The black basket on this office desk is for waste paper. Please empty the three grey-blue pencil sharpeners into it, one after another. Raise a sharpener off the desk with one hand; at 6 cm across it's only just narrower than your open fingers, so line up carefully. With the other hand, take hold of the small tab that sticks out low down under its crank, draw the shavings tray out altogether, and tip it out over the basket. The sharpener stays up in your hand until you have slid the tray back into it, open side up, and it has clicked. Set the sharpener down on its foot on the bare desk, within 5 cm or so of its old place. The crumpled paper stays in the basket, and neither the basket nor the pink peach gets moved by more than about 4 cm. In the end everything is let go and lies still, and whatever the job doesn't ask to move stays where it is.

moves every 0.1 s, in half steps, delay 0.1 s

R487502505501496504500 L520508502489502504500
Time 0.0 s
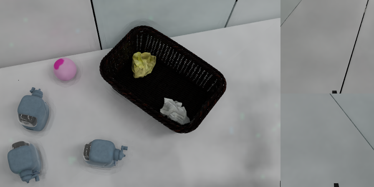C566 R611649351529480594583554486062e573617259 L391626293463450578591465521062e431617217

R473504512502492509500 L539518507476506507500
R453500518503486513500 L559534503460514514500
R442494522507482516500 L573544504449520519500
R429492523506478518500 L587548507444530522500
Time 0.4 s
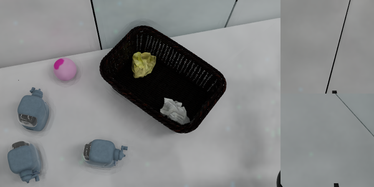C566 R605650354524480595579561492062e573617259 L403630296472465589595476520062e422611202

R425492522506478520500 L587552507443536526500
R426492520506478520500 L584552509446542531500
R424492520506478520500 L584554511447548533500
R424492518503476521500 L577554511451550536500
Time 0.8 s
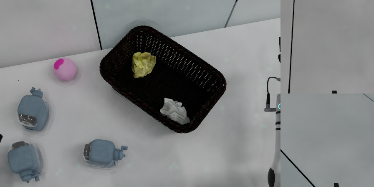C566 R590649358512479597570571507062e573616261 L423640299502500600600499498062e407596191

R421494515501476521500 L575552511455552537500
R424492511499478520500 L570552510456554539500
R426490510498478520500 L565550511458556542500
R431490507496476520500 L562544508459556546500
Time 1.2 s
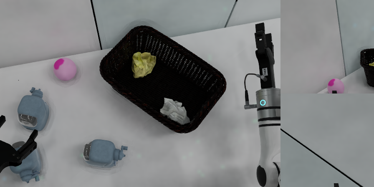C566 R573648360499480598555582518062e577614263 L439651301534537587589517458062e393581200

R431492505494478519500 L566538500463556547500
R428492502492478519500 L568534491463556547500
R426490500492478519500 L567530486462556549500
R434492500492480517500 L569522483464554549500
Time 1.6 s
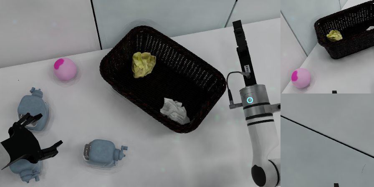C566 R558647361486484598539590521062e583611266 L453660300544571554557525421062e389574219

R437494496492480517500 L567516484468556552500
R444494494491482514500 L567510484469556555500
R448494494491484512500 L567506484469554555500
R454494494492486510500 L561502483475548548500
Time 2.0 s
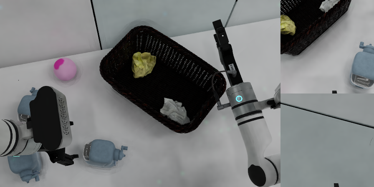C566 R545646359475488596525595519062e587608269 L464664296525595519515515402062e400569252

R455496492492486510500 L555500482479540540500
R468496495494490507500 L537502484483528529500
R478496497497494505500 L527500488490518518500
R488498497 L510502492496508509500
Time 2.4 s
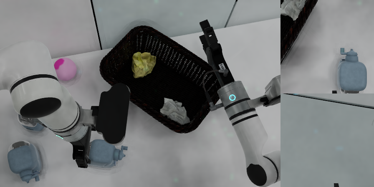C566 R537645358468491594517597516062e588606271 L473665293502600501489502401062e423566273

R494500499 L505502497
hold
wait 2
L508512500
L515526499
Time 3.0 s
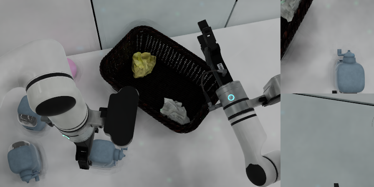C566 R536645358467491594517597515062e588606271 L474665293500600500486500401062e427566275

L519528498
L519524498
L513514499
L506504499
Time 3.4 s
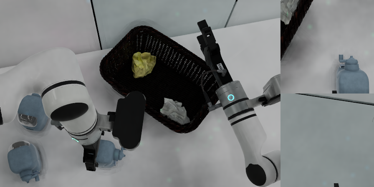C566 R536645358467491594516597515062e588606271 L477670292500600500486500401062e430569275

hold
hold
L500508500
L502516500
L502518498
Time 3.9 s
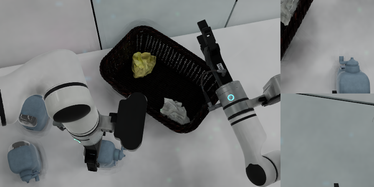C566 R536645358467491594516597515062e588606271 L477671293500600500486500401062e431570275

L502518498
L502520498
L502520498
L502518498
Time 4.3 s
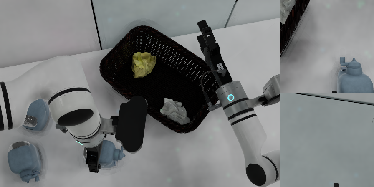C566 R536645358467491594516597515062e588606271 L477675293500600500486500401062e432572275

L502518498
L502518498
L502520498
L502520498
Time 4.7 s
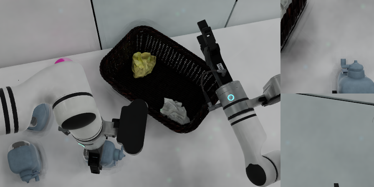C566 R536645358467491594516597515062e588606271 L477679293500600500486500401062e433574275

L504518499
L504518499
L502518498
L500510498
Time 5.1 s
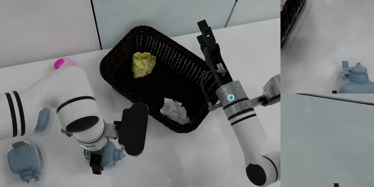C566 R536645358467491594516597515062e588606271 L478682293500600500486500401062e434576274

hold
hold
hold
L500502500500500500460
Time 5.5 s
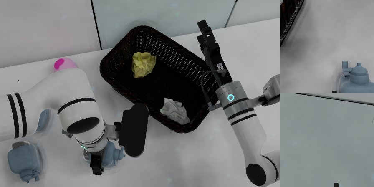C566 R536645358467491594516597515062e588606271 L478683292500600500486500401062e434577274

L500500500500500500460
L500500500500500500460
L500500500500500500460
L500500500500500500460
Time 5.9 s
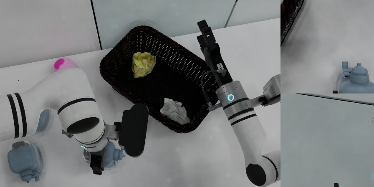C566 R536645358467491594516597515062e588606271 L478683292500600500486500401059e434577274

R494502480498492500460 L505478505
R488504462497484497460 L509456512
R488506436495474495465 L524428540505510497490
R484508416493466494484 L531414560508518494490
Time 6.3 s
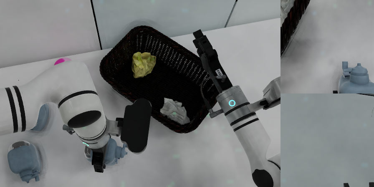C566 R533646352458493591516598515025e591604271 L480677294500600500484500401059e435574275

R482510406491460494494 L542410577510524490490
R479508401491458494500 L543414582512530492490
R477506401494458492500 L550416585514530491490
R477506401494458492500 L554418586513530489490
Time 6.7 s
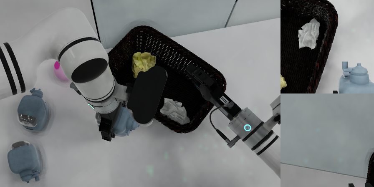C566 R527648331433501574515598513015e600597271 L489660309508599507465509407059e439564278

R480504417495464495500 L546432576510524492490
R482504432495470497500 L542446561507516495490
R488502454497480497500 L533464534503512497490
R492500472498488498500 L524474522503506497490
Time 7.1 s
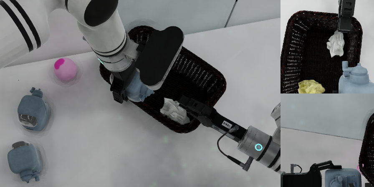C566 R522650314417506556515598511015e602593274 L497648324514598512451517414059e446559279

R497498487500494500500 L513488507
R501498496 L508494502
L504498499
hold
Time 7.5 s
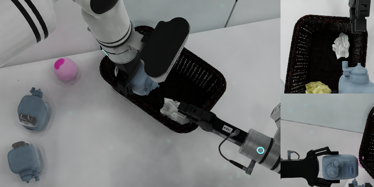C566 R522650312415507552515598512015e602592274 L499646326515598512450518415059e449558280

hold
hold
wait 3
R481500518
R463502539
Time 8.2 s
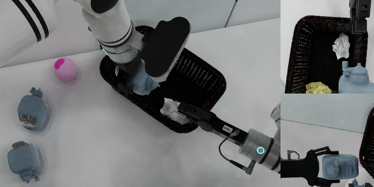C566 R521650312415507552516598512015e601592275 L500645326515598512450519415059e449558280

R445498551
R441500550
R450500538
R461500526
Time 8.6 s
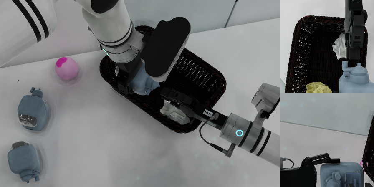C566 R512650321415507552515598512015e597593279 L500645326515598512450519415059e449558280

R474500517
R483498511
R488500508
R490500508
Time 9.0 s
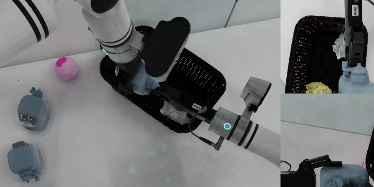C566 R507651324415507552515598512015e594594281 L500645326515598512450519415059e449558280

R492498506500500498486
R495498505500500498486
R499498504502500500494
R501498504
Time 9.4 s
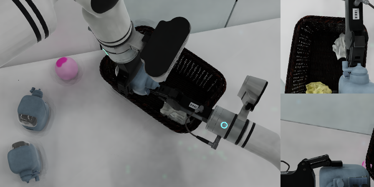C566 R506651324415507552516598512003e594594282 L500645326515598512450519415059e449558280

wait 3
R504498501
R506498499
R516498491
R526496485
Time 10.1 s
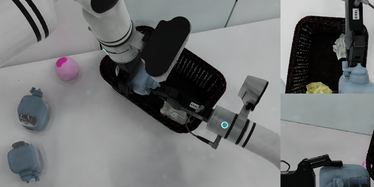C566 R506651324415507552516598512003e594594281 L500645326516598512450519415059e449558280

R542496477 L495502503
R556496472 L488502508
R561496467 L493502505
R561494465
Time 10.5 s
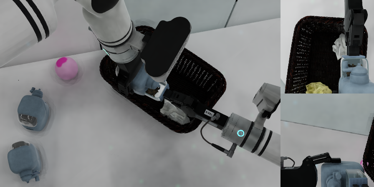C566 R515650319415507552516598513004e598592279 L500645326515598512450518415059e449558280

R561496483510500494498
R560496499522498486498
R554498524545496471498
R548500544562494461498
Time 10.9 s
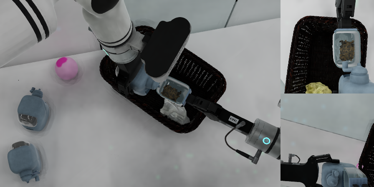C566 R527649317415507552523594526004e603590275 L500645326515598512450518415059e449558280

R540500550576494454498
R531498546586492448498
R516500528590490445498
R505500513593490443498
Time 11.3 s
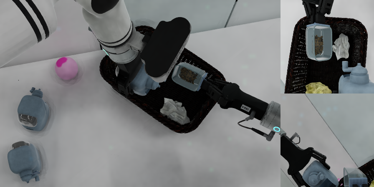C566 R535649327415507552549548573004e603590275 L500645326515598512450518415059e449558280

R500502502593492443498
R500504498593492443498
R501504496590492445498
R501504496590492445498
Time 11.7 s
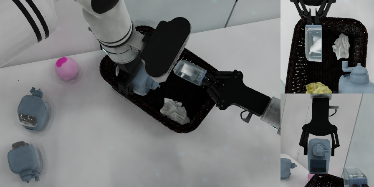C566 R535648329415507552547465581004e604591274 L500645326516598512450518415059e449558280

R499504494586492446498
R499504496581494449498
R501502496567494460498
R501504496550494468498
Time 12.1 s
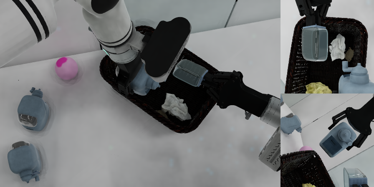C566 R535648329415507552517410540004e605591272 L500645326516598512450518415059e449558280

R499502496505498497498
R498502498465502521498
R498502498433506540498
R498500500412508554498
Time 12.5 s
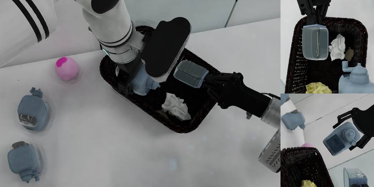C566 R535649328415507552520413546004e604592272 L500645326516598512450518415059e449558280

R500500500407508557498
R500498500407506557498
R495498495407506557498
R492498490407508557498
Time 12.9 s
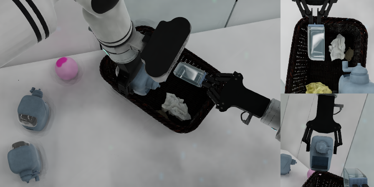C566 R535649328415507552550479584004e604591274 L500645326516598512450518415059e449558280

R483498474407508557498
R476498460407506557498
R468500452406506555498
R462498450404506552498
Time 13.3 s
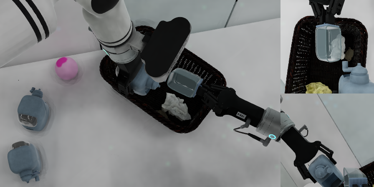C566 R531649321415507552545559567004e604589275 L500645326516598512450518415059e449558280

R460500466409502539498
R460498485418498527498
R475496503450496511498
R488496508478494499498
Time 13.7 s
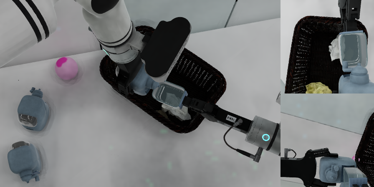C566 R523649315413515546525596515004e604584280 L500645326516598512450518415059e449558280

R497500505490496498498
hold
hold
hold
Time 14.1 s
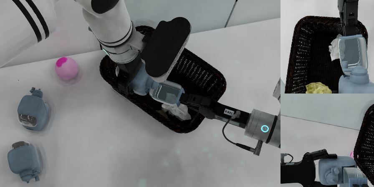C566 R522648316412519543525596509004e603580283 L500645326516598512450518415059e449558280

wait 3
R492500500500502500498
R485500501502504500498
R485500505
R488502506
R498496510
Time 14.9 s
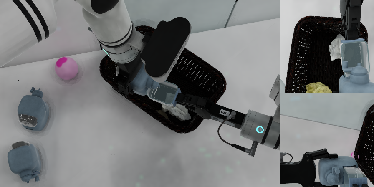C566 R520649316413519545525596509004e603581283 L500645326516598512450518415059e449558280

R503492513
R504490511 L500500500498496500490
R501488506 L500500500498492500490
R499492506 L500500498498488500490
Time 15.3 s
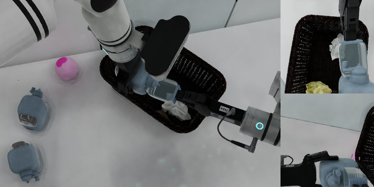C566 R520648318413519545525596509004e603580284 L499645327515598512452518414059e449558280

R498496508 L503500497496484499490
R496496509 L500502498497482497490
R496496509 L500502498497482497490
R494498507 L498502500498490500490
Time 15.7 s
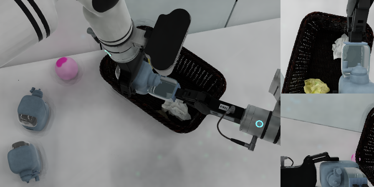C566 R519647319413519545526596509004e602579284 L500645326515598512463517409059e449558280

R490500506501500504498 L498500500498494500490
R489502502501500506498 L500500498500500500490
R490504500503500507498 L500502498500504500490
R494504499
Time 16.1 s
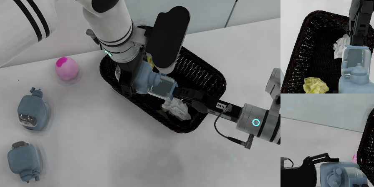C566 R518648320412517545524597510004e601581284 L500645326515598512465517408059e449558280

hold
hold
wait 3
R493500503501500504498 L500500500500504502490
R487502505503498507498 L500500500502508502490
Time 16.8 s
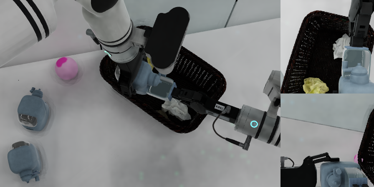C566 R517649320412515545522597510004e600584284 L500645327515598512464517408059e449558280

R476502507502498509498 L502500498502508500490
R471504510502498509498 L500500498502508500490
R466502513503500507498
R466502515
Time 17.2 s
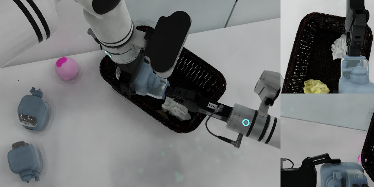C566 R513650321411510544517598511004e597588284 L500646326515598512460518410059e449558280

R470500514 L497498503
R473500512 L497498503
R479498510
R484498509
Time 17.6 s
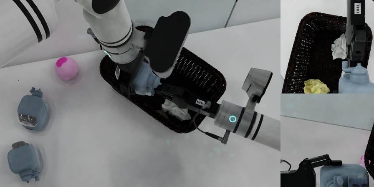C566 R508650324411510544516598512004e594591285 L500645326515598512459518410059e449558280

R486498507
R488498506
R491498504 L504500499
R493498503 L505500497
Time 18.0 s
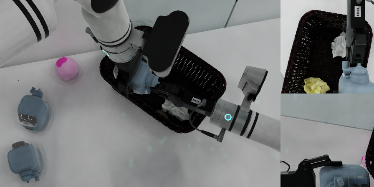C566 R506651325411509545516598512003e593591285 L499645327514598513459518410059e449558280

R496498501 L507500497
R496496501 L507500497
R496498501 L507500497
R498498502 L507500495
R498498502 L507500495
R498498502 L507500495
R496498501 L507500497
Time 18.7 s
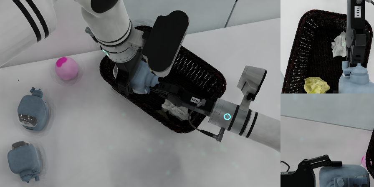C566 R506651325411509545516598512003e592591285 L499645327514598513459518410059e449558280

R496498499 L505500497
R498498500 L505500497
L505500497
L505500497
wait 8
R502498498502498500514
R505498497502498500512
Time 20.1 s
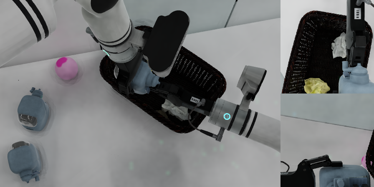C566 R506651325411509544516598512004e592591285 L499645327515598513459518410059e449558280

R517496489500500502509
R530500484
R551500473500506500500
R565500466500510500500 L491500504
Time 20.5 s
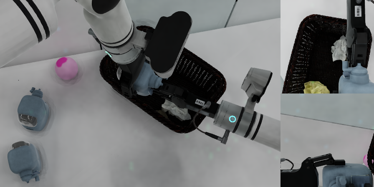C566 R509649323411507544515598513014e594591284 L501645326516598512459518410059e449558280

R564504455498512500500 L480512489499498504490
R556506453498512500500 L474524471497494503490
R539508462498508500500 L458544450494488507490
R529506474498506500500 L447556437494484509490
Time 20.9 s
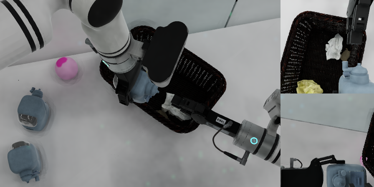C566 R519649314414507550515598513014e601591277 L498649321514598511462515409059e445559279

R516504485 L441564427492480510490
R510506494 L441568427490476510490
R507504497 L443574426490478510490
R507504497 L445576426490478510490
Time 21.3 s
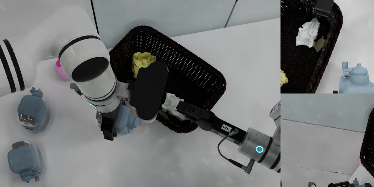C566 R521649312415507552515598512014e602592275 L486663305505600505476506403059e437564278

R507504497 L456572439492484508490
R506504499 L468570450495490505490
R504502499 L484554472
L491540484
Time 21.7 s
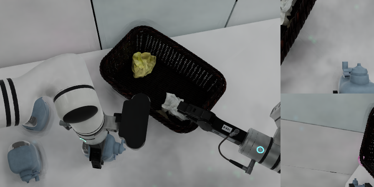C566 R521649312415507552515598512014e602592275 L478677294500600501486501401059e434571276

L499528496
L497522497
L500514500
L498508500
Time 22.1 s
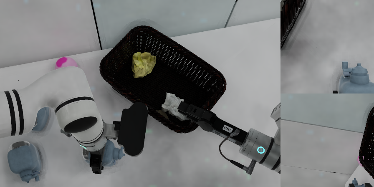C566 R522649311415507552515598512014e602592275 L478682293500600501486501401059e434574275

L498504500500500500514
L496504499
L496502499
hold
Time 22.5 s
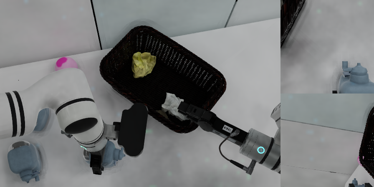C566 R522649311415507552515598512014e602592275 L478683293500600501487501401061e434575275

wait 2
L498492500
L498484500
L499462504
L499444504
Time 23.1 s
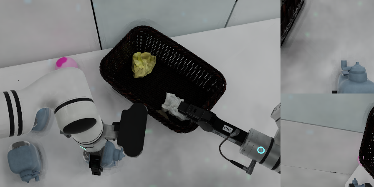C566 R522649311415507552515598512014e602592275 L478681292500600500486500401062e433573275

L491436504
L481438504
L443444506500526502500
L411448504500554502500
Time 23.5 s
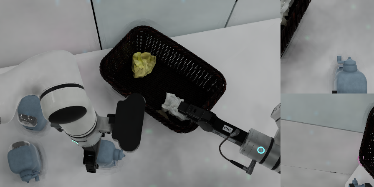C566 R522649311415507552515598512014e602592275 L475669292500600500481500402062e428565275

L385470503502564502500
L381490502502572500500
L380506497500574500500
L384510498500572500500
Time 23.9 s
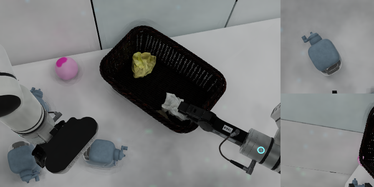C566 R522649311415507552515598512014e602592275 L454664292500600500432500426062e413558268

L396514497500558500500
L408516498500544500500
L441518499500526500500
L464518498500512500500
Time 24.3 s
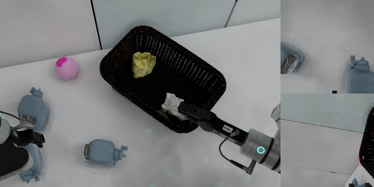C566 R522649311415507552515598512014e602592275 L434667291500600500408500461062e403557259

L487510501500508500500
L494504501
hold
hold
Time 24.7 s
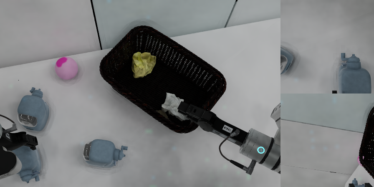C566 R522649311415507552515598512014e602592275 L431669291500600500406500465062e401558257

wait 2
L497506495
L495512493500498500500
L496516491
L500516492
L500516492
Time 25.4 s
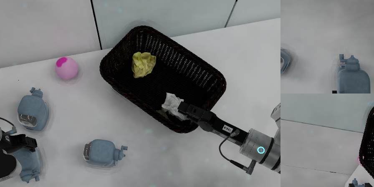C566 R522649311415507552515598512014e602592275 L430671290499600500407499465062e401559257

L502516492500498498500
L503518495
L503518495
L503518497
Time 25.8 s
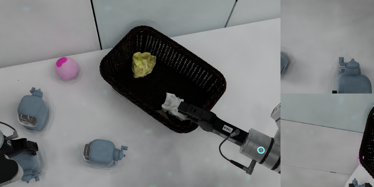C566 R522649311415507552515598512014e602592275 L430674289500600500407500464062e401561257

L500518498
L502518498
L502518498
L502518498
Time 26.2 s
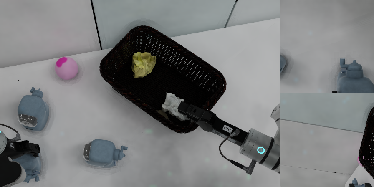C566 R522649311415507552515598512014e602592275 L430678288500600500407500464062e401563257

L502518498
L502518498
L502518498
L502518500
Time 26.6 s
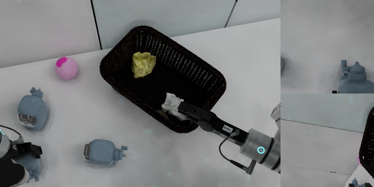C566 R522649311415507552515598512014e602592275 L430681288500600500407500464062e402566257

L500516498
L502510498
L502504498
hold
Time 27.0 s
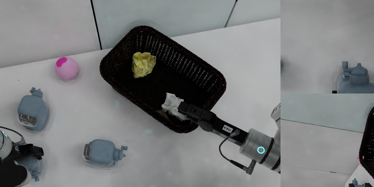C566 R522649311415507552515598512014e602592275 L430684288500600500407500464062e402567257

hold
hold
L500500500500500500460
L500500500500500500460
L500500500500500500460
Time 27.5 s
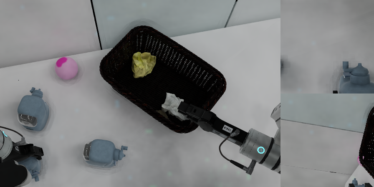C566 R522649311415507552515598512014e602592275 L430684288500600500407500464059e402568257

L500500500500500500460
L500500500500500500460
L507476504
L515452507
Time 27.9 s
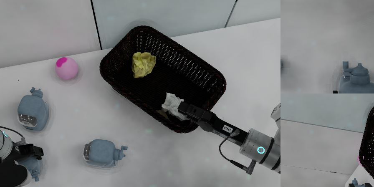C566 R522649311415507552515598512014e602592275 L431683287500600499407500464060e403566258

L544428531502490498490
L566416546503480497490
L595420558504476491490
L603428562504472493490
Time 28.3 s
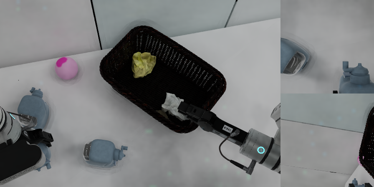C566 R522649311415507552515598512014e602592275 L442669294503600501412503454060e406560262

L615438563504472491490
L621444562505472489490
L620452560504468491490
L624454561504468491490
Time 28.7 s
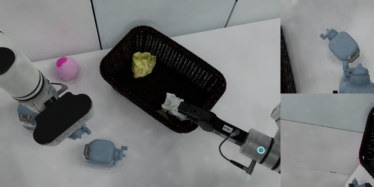C566 R522649311415507552515598512014e602592275 L464657307509599505426510433060e419556271

L626456561502472490490
L626460561502474490490
L610468547504480493490
L594474536501486494490
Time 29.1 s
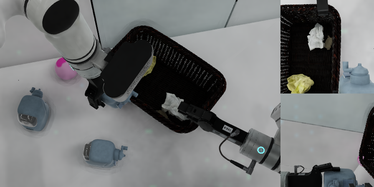C566 R522649311415507552515598512014e602592275 L488649321514599511444516419059e437554278

L562482524501492496490
L546488514
L522496503
L510496500
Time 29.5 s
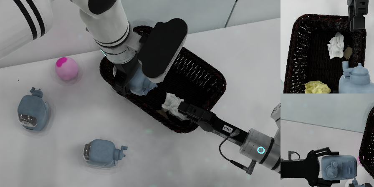C566 R522649311415507552515598512014e602592275 L499646326515598512449518416059e449555280

hold
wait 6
R481500520
R461500538
R442494548502500502500
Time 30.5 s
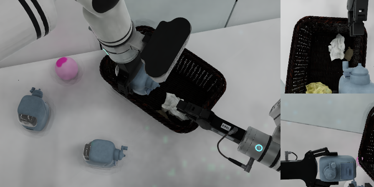C566 R520650314415508552516598512014e601592276 L500645326515598512449518416059e450554280

R438496546
R449498536
R462500524
R474500515
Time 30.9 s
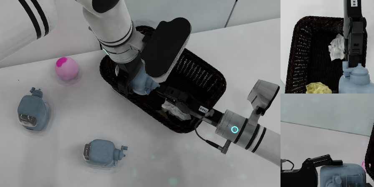C566 R510650322415507552515598512014e596593281 L500645326515598512449518416059e450554280

R479500510
R486500507
R488498506
R493498505500502500486
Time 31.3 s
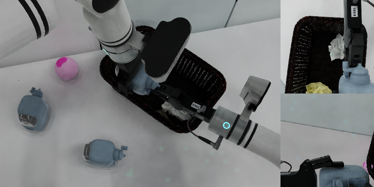C566 R507650324415507552515598512014e594593282 L500645326515598512449518416059e450554280

R493498503500502500486
R496500501500500502495
hold
hold
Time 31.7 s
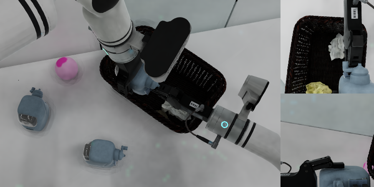C566 R506650325415507553515598512003e594593282 L499645326515598512449518416059e450554280

hold
hold
R498500500500500500514
R498500500500500500506
hold
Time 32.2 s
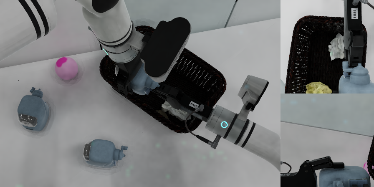C566 R506650325415507553515598512008e594594282 L499645326515598512449518416060e450554280

hold
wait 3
R498498502
R495498503
R495498503500500500493
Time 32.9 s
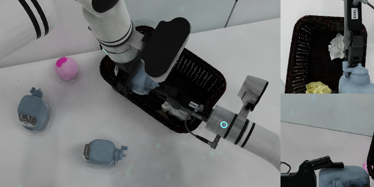C566 R506650325415507553515598512007e594594282 L499645326515598512449518416060e450554280

R498498502500500500493
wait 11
R505500497
R512498494
R522498486
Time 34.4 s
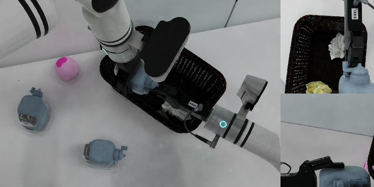C566 R506650325415507553515598512003e594594282 L499645326515598512449518416060e450554280

R528498484
R543498475 L493502505
R555496467 L486502509
R564496463 L476504515503496507490
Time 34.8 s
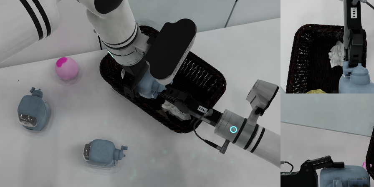C566 R512649321415506553515598512004e597593280 L502645325517598511449518416060e450555280

R564498463 L488502508
R564498482512498491498 L496502501
R563500502524498485498
R561500536545498471498
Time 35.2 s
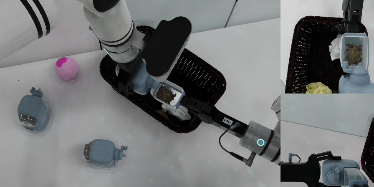C566 R523648316415506552518597518004e602591276 L500645326515598512450518416060e450555280

R558502554563496459498
R548500560577494452498
R539500556586494446498
R523500536591492443498
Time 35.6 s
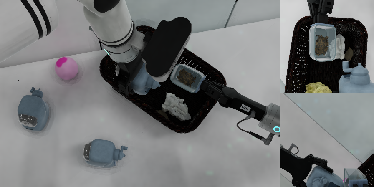C566 R534648327415506553543566561004e603590276 L500645326515598512450518415060e450555280

R513500517593492441498
R505504505593492441498
R504506499593494441498
R503506497591494441498
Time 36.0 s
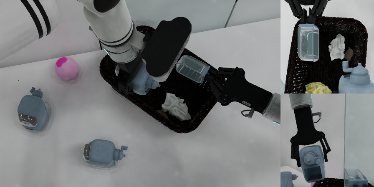C566 R536647331415506552551486585003e603591275 L500645326515598512450518415060e450555280

R505506497589494442498
R506504499586494446498
R506504499584494447498
R503504497567496458498
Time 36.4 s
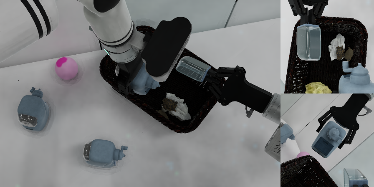C566 R536647331415506552526419552003e604591274 L500645326515598512450518415060e450555280

R504504499551498466498
R504506499506500493498
R504504499465502519498
R504502499436504539498
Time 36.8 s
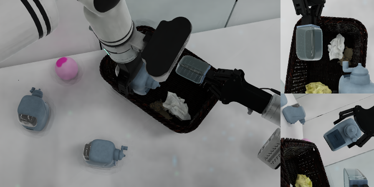C566 R536648330415506553515408535004e604592273 L500645326515598512450518415060e450555280

R504500501414508552498
R503500503407508557498
R503500503407508557498
R499500496408508555498
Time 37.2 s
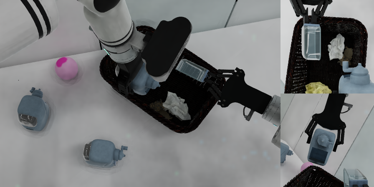C566 R536648330415506553546460579004e603591274 L500645326515598512450518415060e450555280

R493500486407506557498
R486500472409506557498
R475500455410508555498
R466500443406508555498
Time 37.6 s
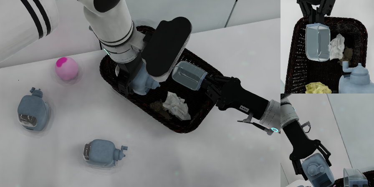C566 R533648325415506552550541576004e603590276 L500645326515598512450518415060e450555280

R466502443402506552498
R462502461410502537498
R461500481421498525498
R477498501450498511498
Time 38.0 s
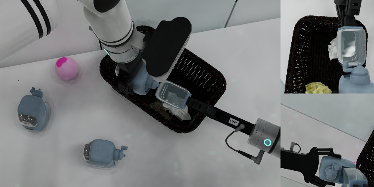C566 R524648315414512549527593524004e604586278 L500645326515598512450518415060e450555280

R490500508478496499498
R499500506491498496498
R503500505
R506504501
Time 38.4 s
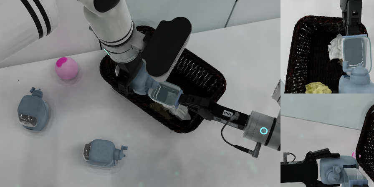C566 R521647315412518545524597508004e604580283 L500645326515598512450518415060e450555280

R506504501
R506504501
R506504501
R504502501
hold
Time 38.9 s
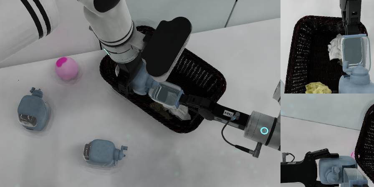C566 R521648316413519545525597508004e604580283 L500645326515598512450518415060e450555280

hold
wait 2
R492502506500496500498
R487502511498492500498
R483500511500494500498
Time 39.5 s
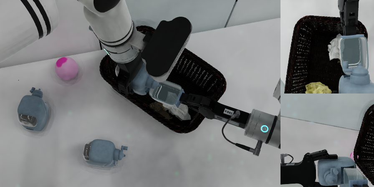C566 R521648317412520544525596508004e603579284 L500645326515598512450518415060e450555280

R487498505
R494496507
R501492513
R502490511 L500500500500496498490
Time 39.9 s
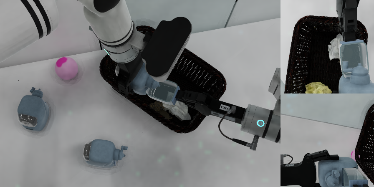C566 R520648318411520542525596508004e602579285 L500645326515598512450518415060e450555280

R499490506 L500500500498492498490
R497492505 L498500500496488499490
R498494508 L500500500496482499490
R498496510 L505500497498482498490
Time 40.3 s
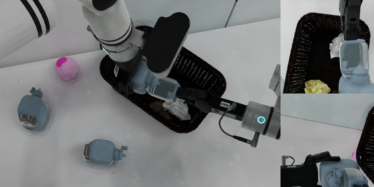C566 R520647319411520542525596508004e602578286 L499645327515598512456517412060e450555280

R496498509 L503500497498482498490
R492498508502500502498 L500498500498488498490
R490500506501500504498
R491502504501500506498 L498500500500500500490
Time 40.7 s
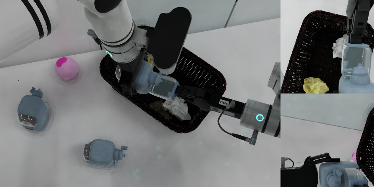C566 R519647320411519541525596509004e601578286 L500645326515598512465517408059e450554280

R491504502503500507498 L500500498500504500490
R494504499
hold
hold
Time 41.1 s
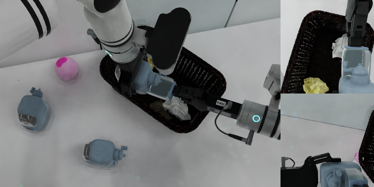C566 R518648320410516541522597510004e600581286 L500645326515598512464517408059e450554280

hold
hold
R493500503501500504498 L500500500500504500490
R487502505503498507498 L500500500502508500490
R478504507502498509498 L500500500500506500490
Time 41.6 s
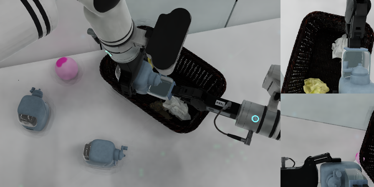C566 R517648321410515541521597511004e599583285 L500645326515598512463517409059e450554280

R471506510502500509498 L500500500500506500490
R469506511501500506498
R467506511 L500502498500504500490
R471502512
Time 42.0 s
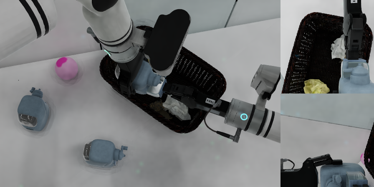C566 R512649323409510541516598512004e595588285 L500645326516598512460517410059e450554280

R473502512
R479500510
R484500507
R487500505
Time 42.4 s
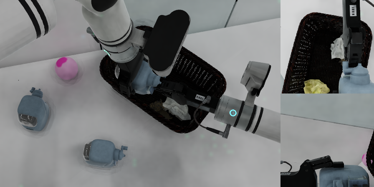C566 R507650325409510541516598512004e592589286 L500645326516598512459517410059e450555280

R488500506
R493500505
R495498503
R496498501
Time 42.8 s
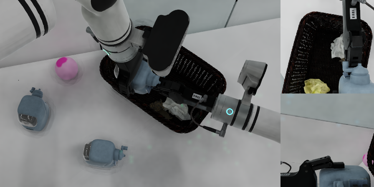C566 R506650326409510541516598512004e592590287 L499645327515598512459517410059e450555280

hold
hold
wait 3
R500498500502500500514
R504498499502500500512
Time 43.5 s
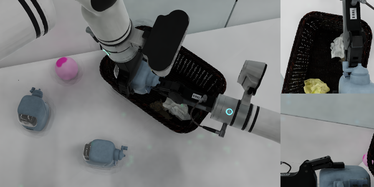C566 R506650326409510541516598512004e592590287 L499645327515598512459517410059e449555280

R516496493500500502509 L482508488500504502490
R528498486 L463516475500510502490
R549498474502506500500 L424528464499518506490
R562500463502512500500 L393534466502522509490
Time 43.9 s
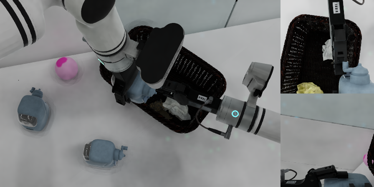C566 R510649324410508542515598513014e594590285 L496648321516598509452516413060e443555279

R557504449500514500500 L379540456500526510490
R550506444500514500500 L377540454500532510490
R533506454500510502500 L375544453500534510490
R520506468500506502500 L378546452500534510490
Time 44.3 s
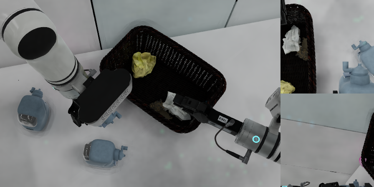C566 R520649315414507550516598513014e601591278 L474656310511599505432511428060e425556275

R506502483 L380548450499534512490
R500502492 L380550448499536512490
L382552449500532510490
L382556449498528510490
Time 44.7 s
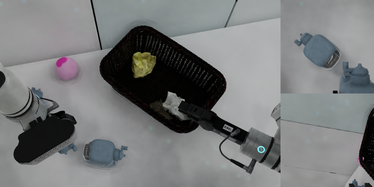C566 R522650312415507552515598512014e602592275 L451667298505600501414505450060e412559267

L401556457498522508490
L418554465501516506490
L447544480501508504490
L466538488
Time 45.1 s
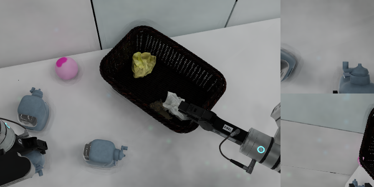C566 R522650312415507552515598512014e602592275 L433678289501600500407501464060e404563260

L486528499
L493520496
L495512503
L495510503
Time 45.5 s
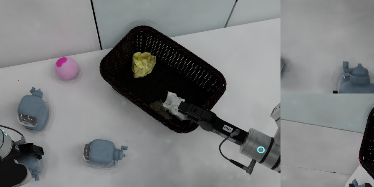C566 R522650312415507552515598512014e602592275 L431683288500600500407500464060e403566258

L494506501500500500514
L494502501
L493500503
L493500505
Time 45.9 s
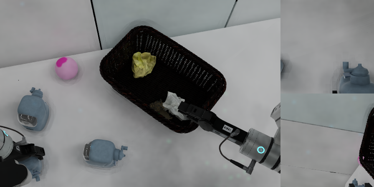C566 R522650312415507552515598512014e602592275 L431684288501600499407501464061e403567258

L491500504
L493500503
L496492501
L498484500
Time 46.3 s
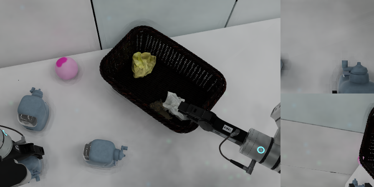C566 R522650312415507552515598512014e602592275 L431684288501600500407501464062e403566258

L498462500
L498444502
L495440511502498502500
L498444518
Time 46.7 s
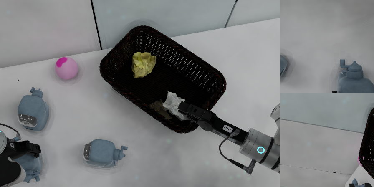C566 R522650312415507552515598512014e602592275 L431676288501600500407501464062e402561258

L500460527500464500500
L499474533500432500500
L500484535500420500500
L505490532500418500500
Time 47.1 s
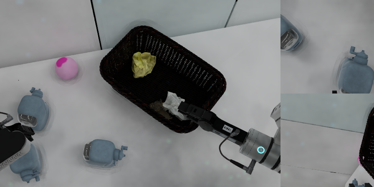C566 R522650312415507552515598512014e602592275 L430668294500600500425500434062e403556259

L507496530500416500500
L508498528500416500500
L506500528498418500500
L506502526498418500500
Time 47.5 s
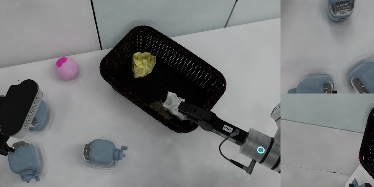C566 R522650312415507552515598512014e602592275 L430667302500600500489500401062e406557263

L509502525500416500500
L507504524500418498500
L504504528498418498500
L504506526498416500500
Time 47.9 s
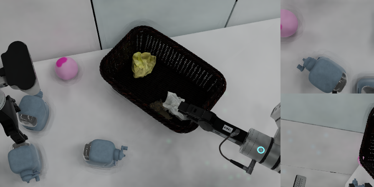C566 R522650312415507552515598512014e602592275 L430667307500600501544501410062e410558266

L510506527498418500500
L510508529498418500500
L508508528500430500500
L509508523500444500500
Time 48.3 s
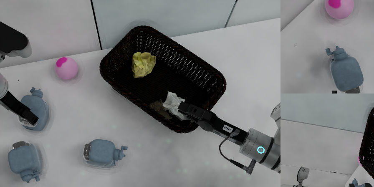C566 R522650312415507552515598512014e602592275 L431668314500600501589501454062e415560269

L507506516498462500500
L506506510498476500500
L508504502498488500500
L506502499
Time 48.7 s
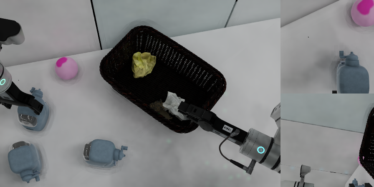C566 R522650312415507552515598512014e602592275 L431669317499600500598501479062e419563271

L504500499
L504500499
L504500499
L504500499
hold
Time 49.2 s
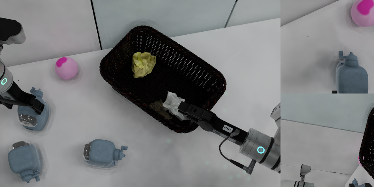C566 R522650312415507552515598512014e602592275 L431669317499600500598501480062e419563272

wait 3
L499504506502500498500
L499508512
L499514514504502499500
L502516511
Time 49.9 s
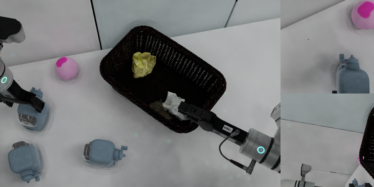C566 R522650312415507552515598512014e602592275 L431670319500600501598500479062e420564272

L501518506504500499500
L501520504
L500520502
L497520503
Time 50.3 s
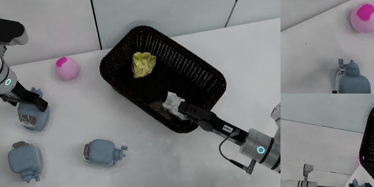C566 R522650312415507552515598512014e602592275 L432673321501600504598500479062e420566272

L500520500
L500520498
L500522500
L500522500
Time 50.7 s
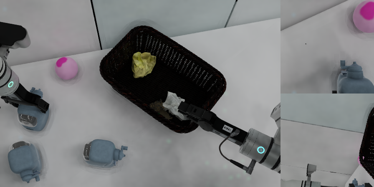C566 R522650312415507552515598512014e602592275 L432678321501600504598500479062e423570272

L502520498
L500520498
L500520500
L500520500
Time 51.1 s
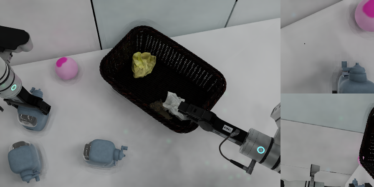C566 R522650312415507552515598512014e602592275 L432681321501600504598500479062e424572272

L502512498
L500504498
hold
hold
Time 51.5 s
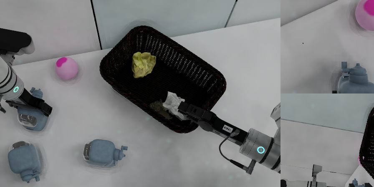C566 R522650312415507552515598512014e602592275 L432683321501600504598500479062e426574272

hold
L498502500500500500460
L498502500500500500460
L500500500500500500460
L500500500500500500460
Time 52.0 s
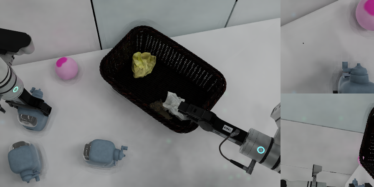C566 R522650312415507552515598512014e602592275 L432683321501600504598500479059e425574272

L500500500500500500460
L510480500
L522460501500502500490
L547440511504528501490
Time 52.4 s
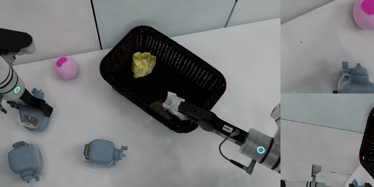C566 R522650312415507552515598512014e602592275 L435680320502600503598499478060e425571272

L565432513508550502490
L581434512510566502490
L581440514512574503490
L587446516510576500490
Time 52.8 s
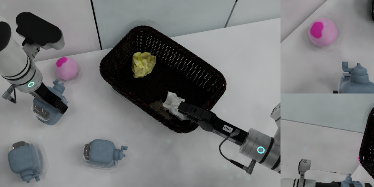C566 R522650312415507552515598512014e602592275 L449669321502600507582502443060e424563274

L585450513510576500490
L584454509510578500490
L587458507510580500490
L587460507510578500490
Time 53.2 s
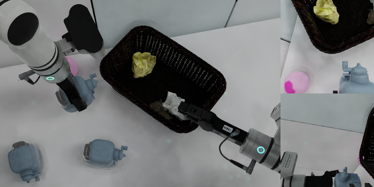C566 R522650312415507552515598512014e602592275 L468658324509599512530509405060e430557276

L591460504508578500490
L595460505508576500490
L600460504508574500490
L590466500506560501490
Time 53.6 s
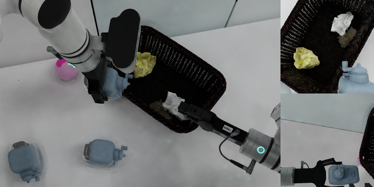C566 R522650312415507552515598512014e602592275 L484651326515598512479515403059e437556278

L580470500506546501490
L558480499504530501490
L542486497500518498490
L517494498500508500490
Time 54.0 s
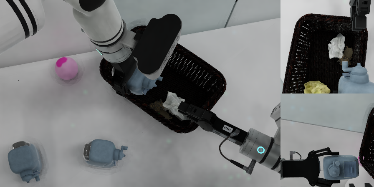C566 R522650312415507552515598512014e602592275 L498646326518598511452518414059e447555280

L507496497
hold
hold
hold
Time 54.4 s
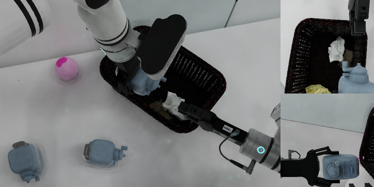C566 R522650312415507552515598512014e602592275 L500645326518598510450518415059e449555280

R481502518
R463502537
R448502548
R444504549
R452502538
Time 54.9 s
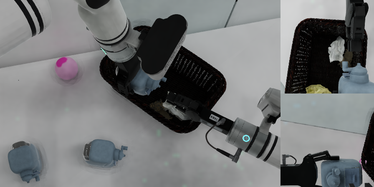C566 R514650319415507552515598512014e598593278 L500645326518598510450518415059e449555280

R463500527
R478502516
R483500511
R488502509
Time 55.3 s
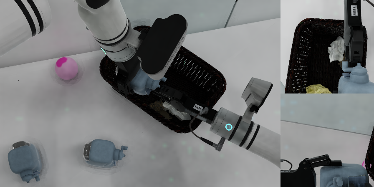C566 R508651323415507552515598512014e594594281 L500645326518598510450518415059e449555280

R490500508
R495500505500500500486
R497500505500500500486
R497500503500500500495
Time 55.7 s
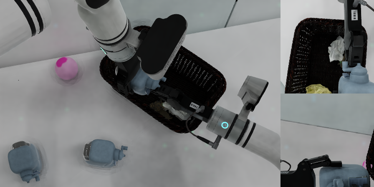C566 R506651324414507551515598512005e593594282 L500645326518598511450518415059e449555280

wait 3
R504500501
R507500497
R516498491
R528498486
R544496477
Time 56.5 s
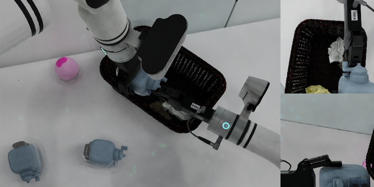C566 R507651323414507551515598512003e594594281 L501645326519598510450518415059e449555280

R556496470 L492502506
R561496465 L496502501
R562496463
R564496482512500492498
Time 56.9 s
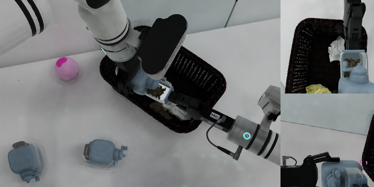C566 R517650317414506551515598512003e599592278 L500645326518598510450518415059e449555280

R565496504524500485498
R562500535545498471498
R556502552562494461498
R546498558577494452498
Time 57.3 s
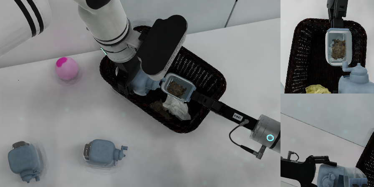C566 R530650321415507552529588536003e602591276 L500645326518598510450518415059e449555280

R537496554588492446498
R523498534592492445498
R509498516595490444498
R502502500593490443498
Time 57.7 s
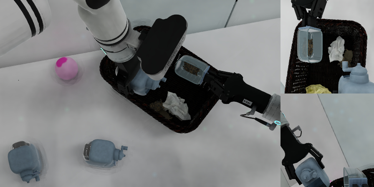C566 R536649331415506552552518584003e602591276 L500645326518598511450518415059e449555280

R504502499593492441498
R503504495591494443498
R505502497590494445498
R505504497588492446498
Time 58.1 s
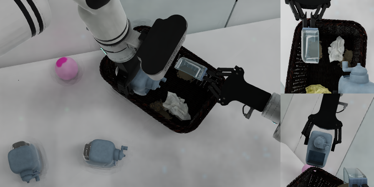C566 R536649331415507552541447574003e602592275 L500645326518598510450518415059e449555280

R503504497584492447498
R501504496567494460498
R501502496550496468498
R501502496507500495498
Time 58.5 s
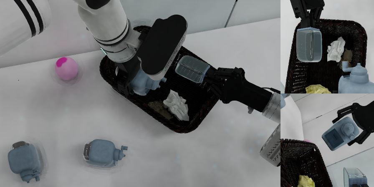C566 R536649331415507552512406532003e602593274 L500645326518598510450518415059e449555280

R503502495467502521498
R503502497434506538498
R501500496412506552498
R504498501410508555498
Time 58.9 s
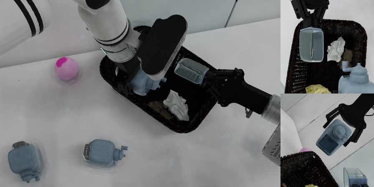C566 R536649330415507552530426560004e603592274 L500645326518598510450518415059e449555280

R502498502408508555498
R495498493407506557498
R495498487407508557498
R483500465407508557498
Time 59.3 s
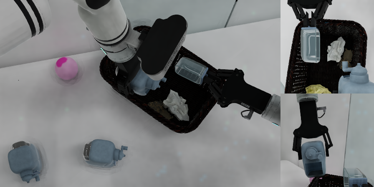C566 R535649329415507552552512584003e602591275 L500645326518598510450518415059e449555280

R474498453408506555498
R465500445406506553498
R462500442405506550498
R460498460411504539498
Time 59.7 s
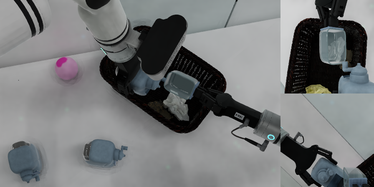C566 R528649318414509551535581546003e603588277 L500645326518598510450518415059e449555280

R459498481418500527498
R474496498450496511498
R488496506478494499498
R499498506492496498498
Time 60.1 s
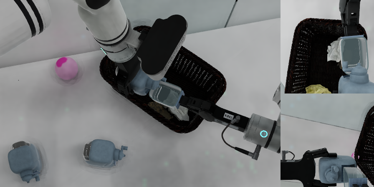C566 R522649315412517545524597510004e603583282 L500645326518598510450518415059e449555280

R501498504
hold
hold
hold
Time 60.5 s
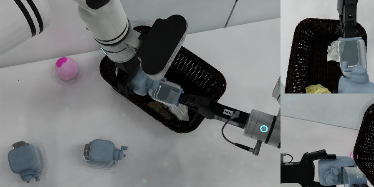C566 R521649316412519543525597509004e602581284 L500645326518598510450518415059e449555280

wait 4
R496500499
R491500502
R489500504
R488498508
R495494511
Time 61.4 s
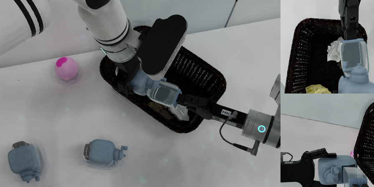C566 R520649316412519543525596509004e602581284 L500645326518598510450518415059e449555280

R503492515
R505490513 L500500500498496500490
R502490509 L500500500498492500490
R501494506 L502500498498488500490
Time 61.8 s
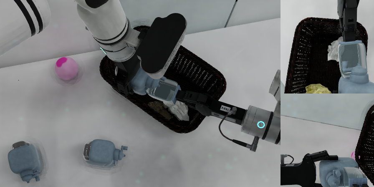C566 R520648318412519543525597508004e602580285 L500645326518598510452518414059e449555280

R498496508 L504500499497484497490
R498496510498502500498 L502500498497484497490
R498496510 L502500500497482497490
R496498509502500502498 L502500500498488500490
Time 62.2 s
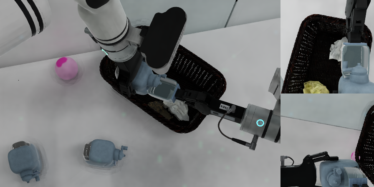C566 R519648319412520543525597507003e602579285 L500645326518598510462517409060e449554280

R492500506 L500500500498494500490
R491504502501500504498 L500500498500500500490
R492506500503500507498 L500502498500506500490
R494504499
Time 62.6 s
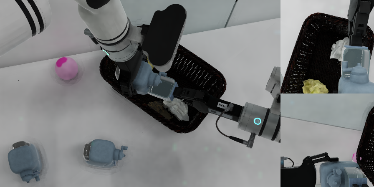C566 R518648320411517543523597509004e601581285 L500645326518598511465517408059e449554280

R498500500
L505500497
L505500497
hold
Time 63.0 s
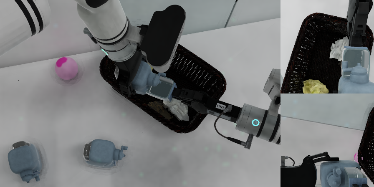C566 R518649319411516543522597509004e600583285 L500645326518598510464516408059e449554280

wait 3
R493502503502500502498 L500500500500502500490
R485504505503500507498 L500500500502506500490
R474506506502498509498 L498500500502508500490
R469506509502498509498 L498500500502506502490
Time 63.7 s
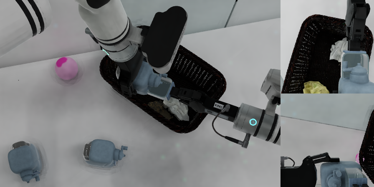C566 R516649320411513543519598511003e598586284 L500645326518598510461517409059e449555280

R467504511503498507498 L496500501
R466504513 L498500502500502500490
R469504511
R471504510
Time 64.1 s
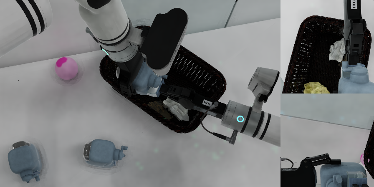C566 R511650323410509542516598512004e594590285 L500645326518598510459517410059e449554280

R478502507
R482502506
R487502505
R487500505
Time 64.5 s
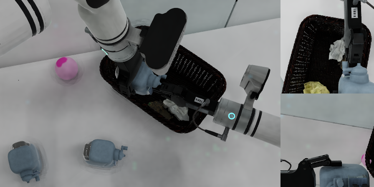C566 R507651325410509542516598512003e592591286 L500645326518598510459517410059e449555280

R491500502
R494500501
R494500501
R496498501
R496498501
R496498501
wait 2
R498500498500500500514
R503498497500500500512
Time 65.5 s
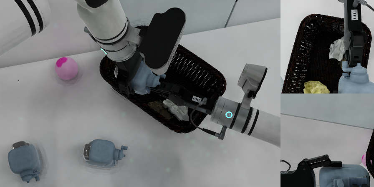C566 R506651325410509542516598512004e592591286 L499645326518598511459517410060e449555280

R516496491500500500509 L480508496498488500490
R530496486 L454518496498476502490
R556498478500504500500 L414530499495454503490
R576494472 L388538503493436503490
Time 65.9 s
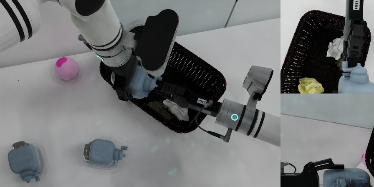C566 R510650323410508542515598512014e594590284 L495648324518598510472515405060e444555279

R600496465500508500500 L383540502491426502490
R616492467502510498500 L383540500491418502490
R623494464500510498500 L388540497491416502490
R622490466500508498500 L390540498491414504490
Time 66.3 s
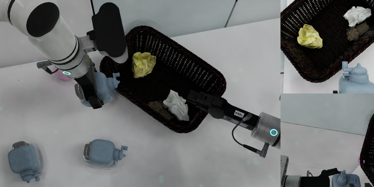C566 R530647316412507547515598513014e603589277 L474656323511599511528507404060e431556277

R605492470500508498500 L392542498491416504490
R588494475500508498500 L392544496491416502490
R560498481 L389552493489418502490
R540500486 L387556493489420502490
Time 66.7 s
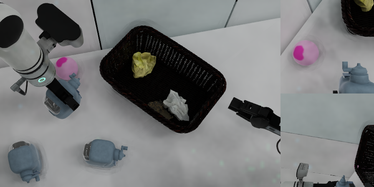C566 R549645311415507551515598512014e609588270 L453665323504600508579502439060e425560274

R518502492 L400560488491436502490
R507504495 L417560485491452502490
R503502497 L449552490496476501490
R501502496 L474544490498494502490
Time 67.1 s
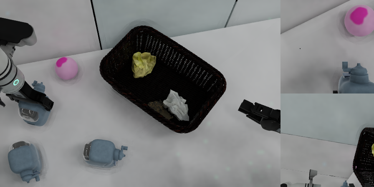C566 R553645311415507552516598513014e610588268 L434676322501600504597500477060e423568272

R501504496500500500540 L491532494
R500504498500500500540 L493522496
R498502498498500502536 L497514497
R500500500500500500517 L496510499
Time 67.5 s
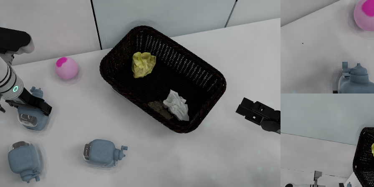C566 R553645310415507552516598512051e610589267 L432682321501600504598500479060e424573272

R500500500500500500506 L494504499500500502514
L497502497
L494500499
L492500500
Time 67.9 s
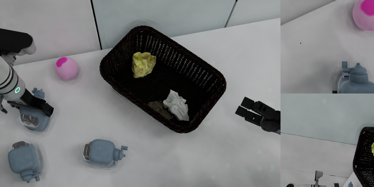C566 R553645310415507552515598512061e610589267 L433683321501600504598499479061e425574272

L490500498
L494500499
L496492499
L496484499
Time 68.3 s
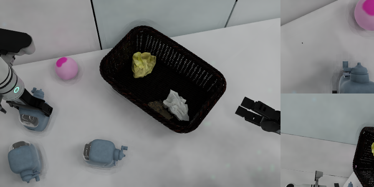C566 R553645310415507552515598512061e610589267 L432683321501600504598500479062e424573272

L498462502
L496442501
L495428505
L492424506
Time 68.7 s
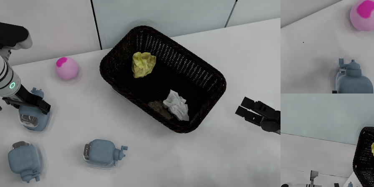C566 R553645310415507552515598512061e610589267 L433674320501600503598500479062e421568272

L495442505
L495460503
L498480502
L500492502
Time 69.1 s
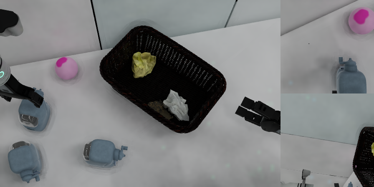C566 R553645310415507552515598512061e610589267 L432664321500600504598501479062e418560271

hold
hold
hold
hold
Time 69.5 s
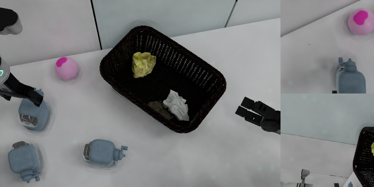C566 R553645310415507552515598512061e610589267 L432664321500600504598500479062e418560271

hold
hold
hold
hold
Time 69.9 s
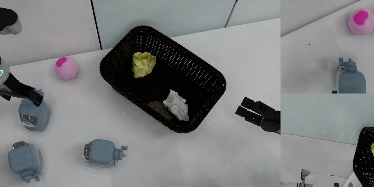C566 R553645310415507552515598512061e610589267 L432664321500600504598501479062e418560271

hold
hold
hold
hold
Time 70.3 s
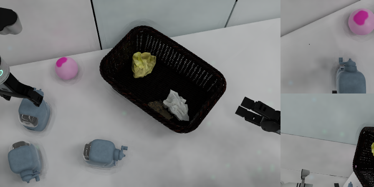C566 R553645310415507552515598512061e610589267 L432664321500600504598500479062e418560271

hold
hold
hold
hold
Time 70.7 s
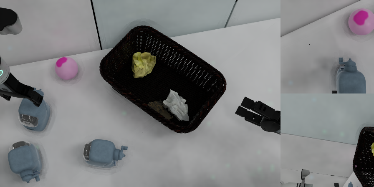C566 R553645310415507552515598512061e610589267 L432664321500600504598500479062e418560271

done
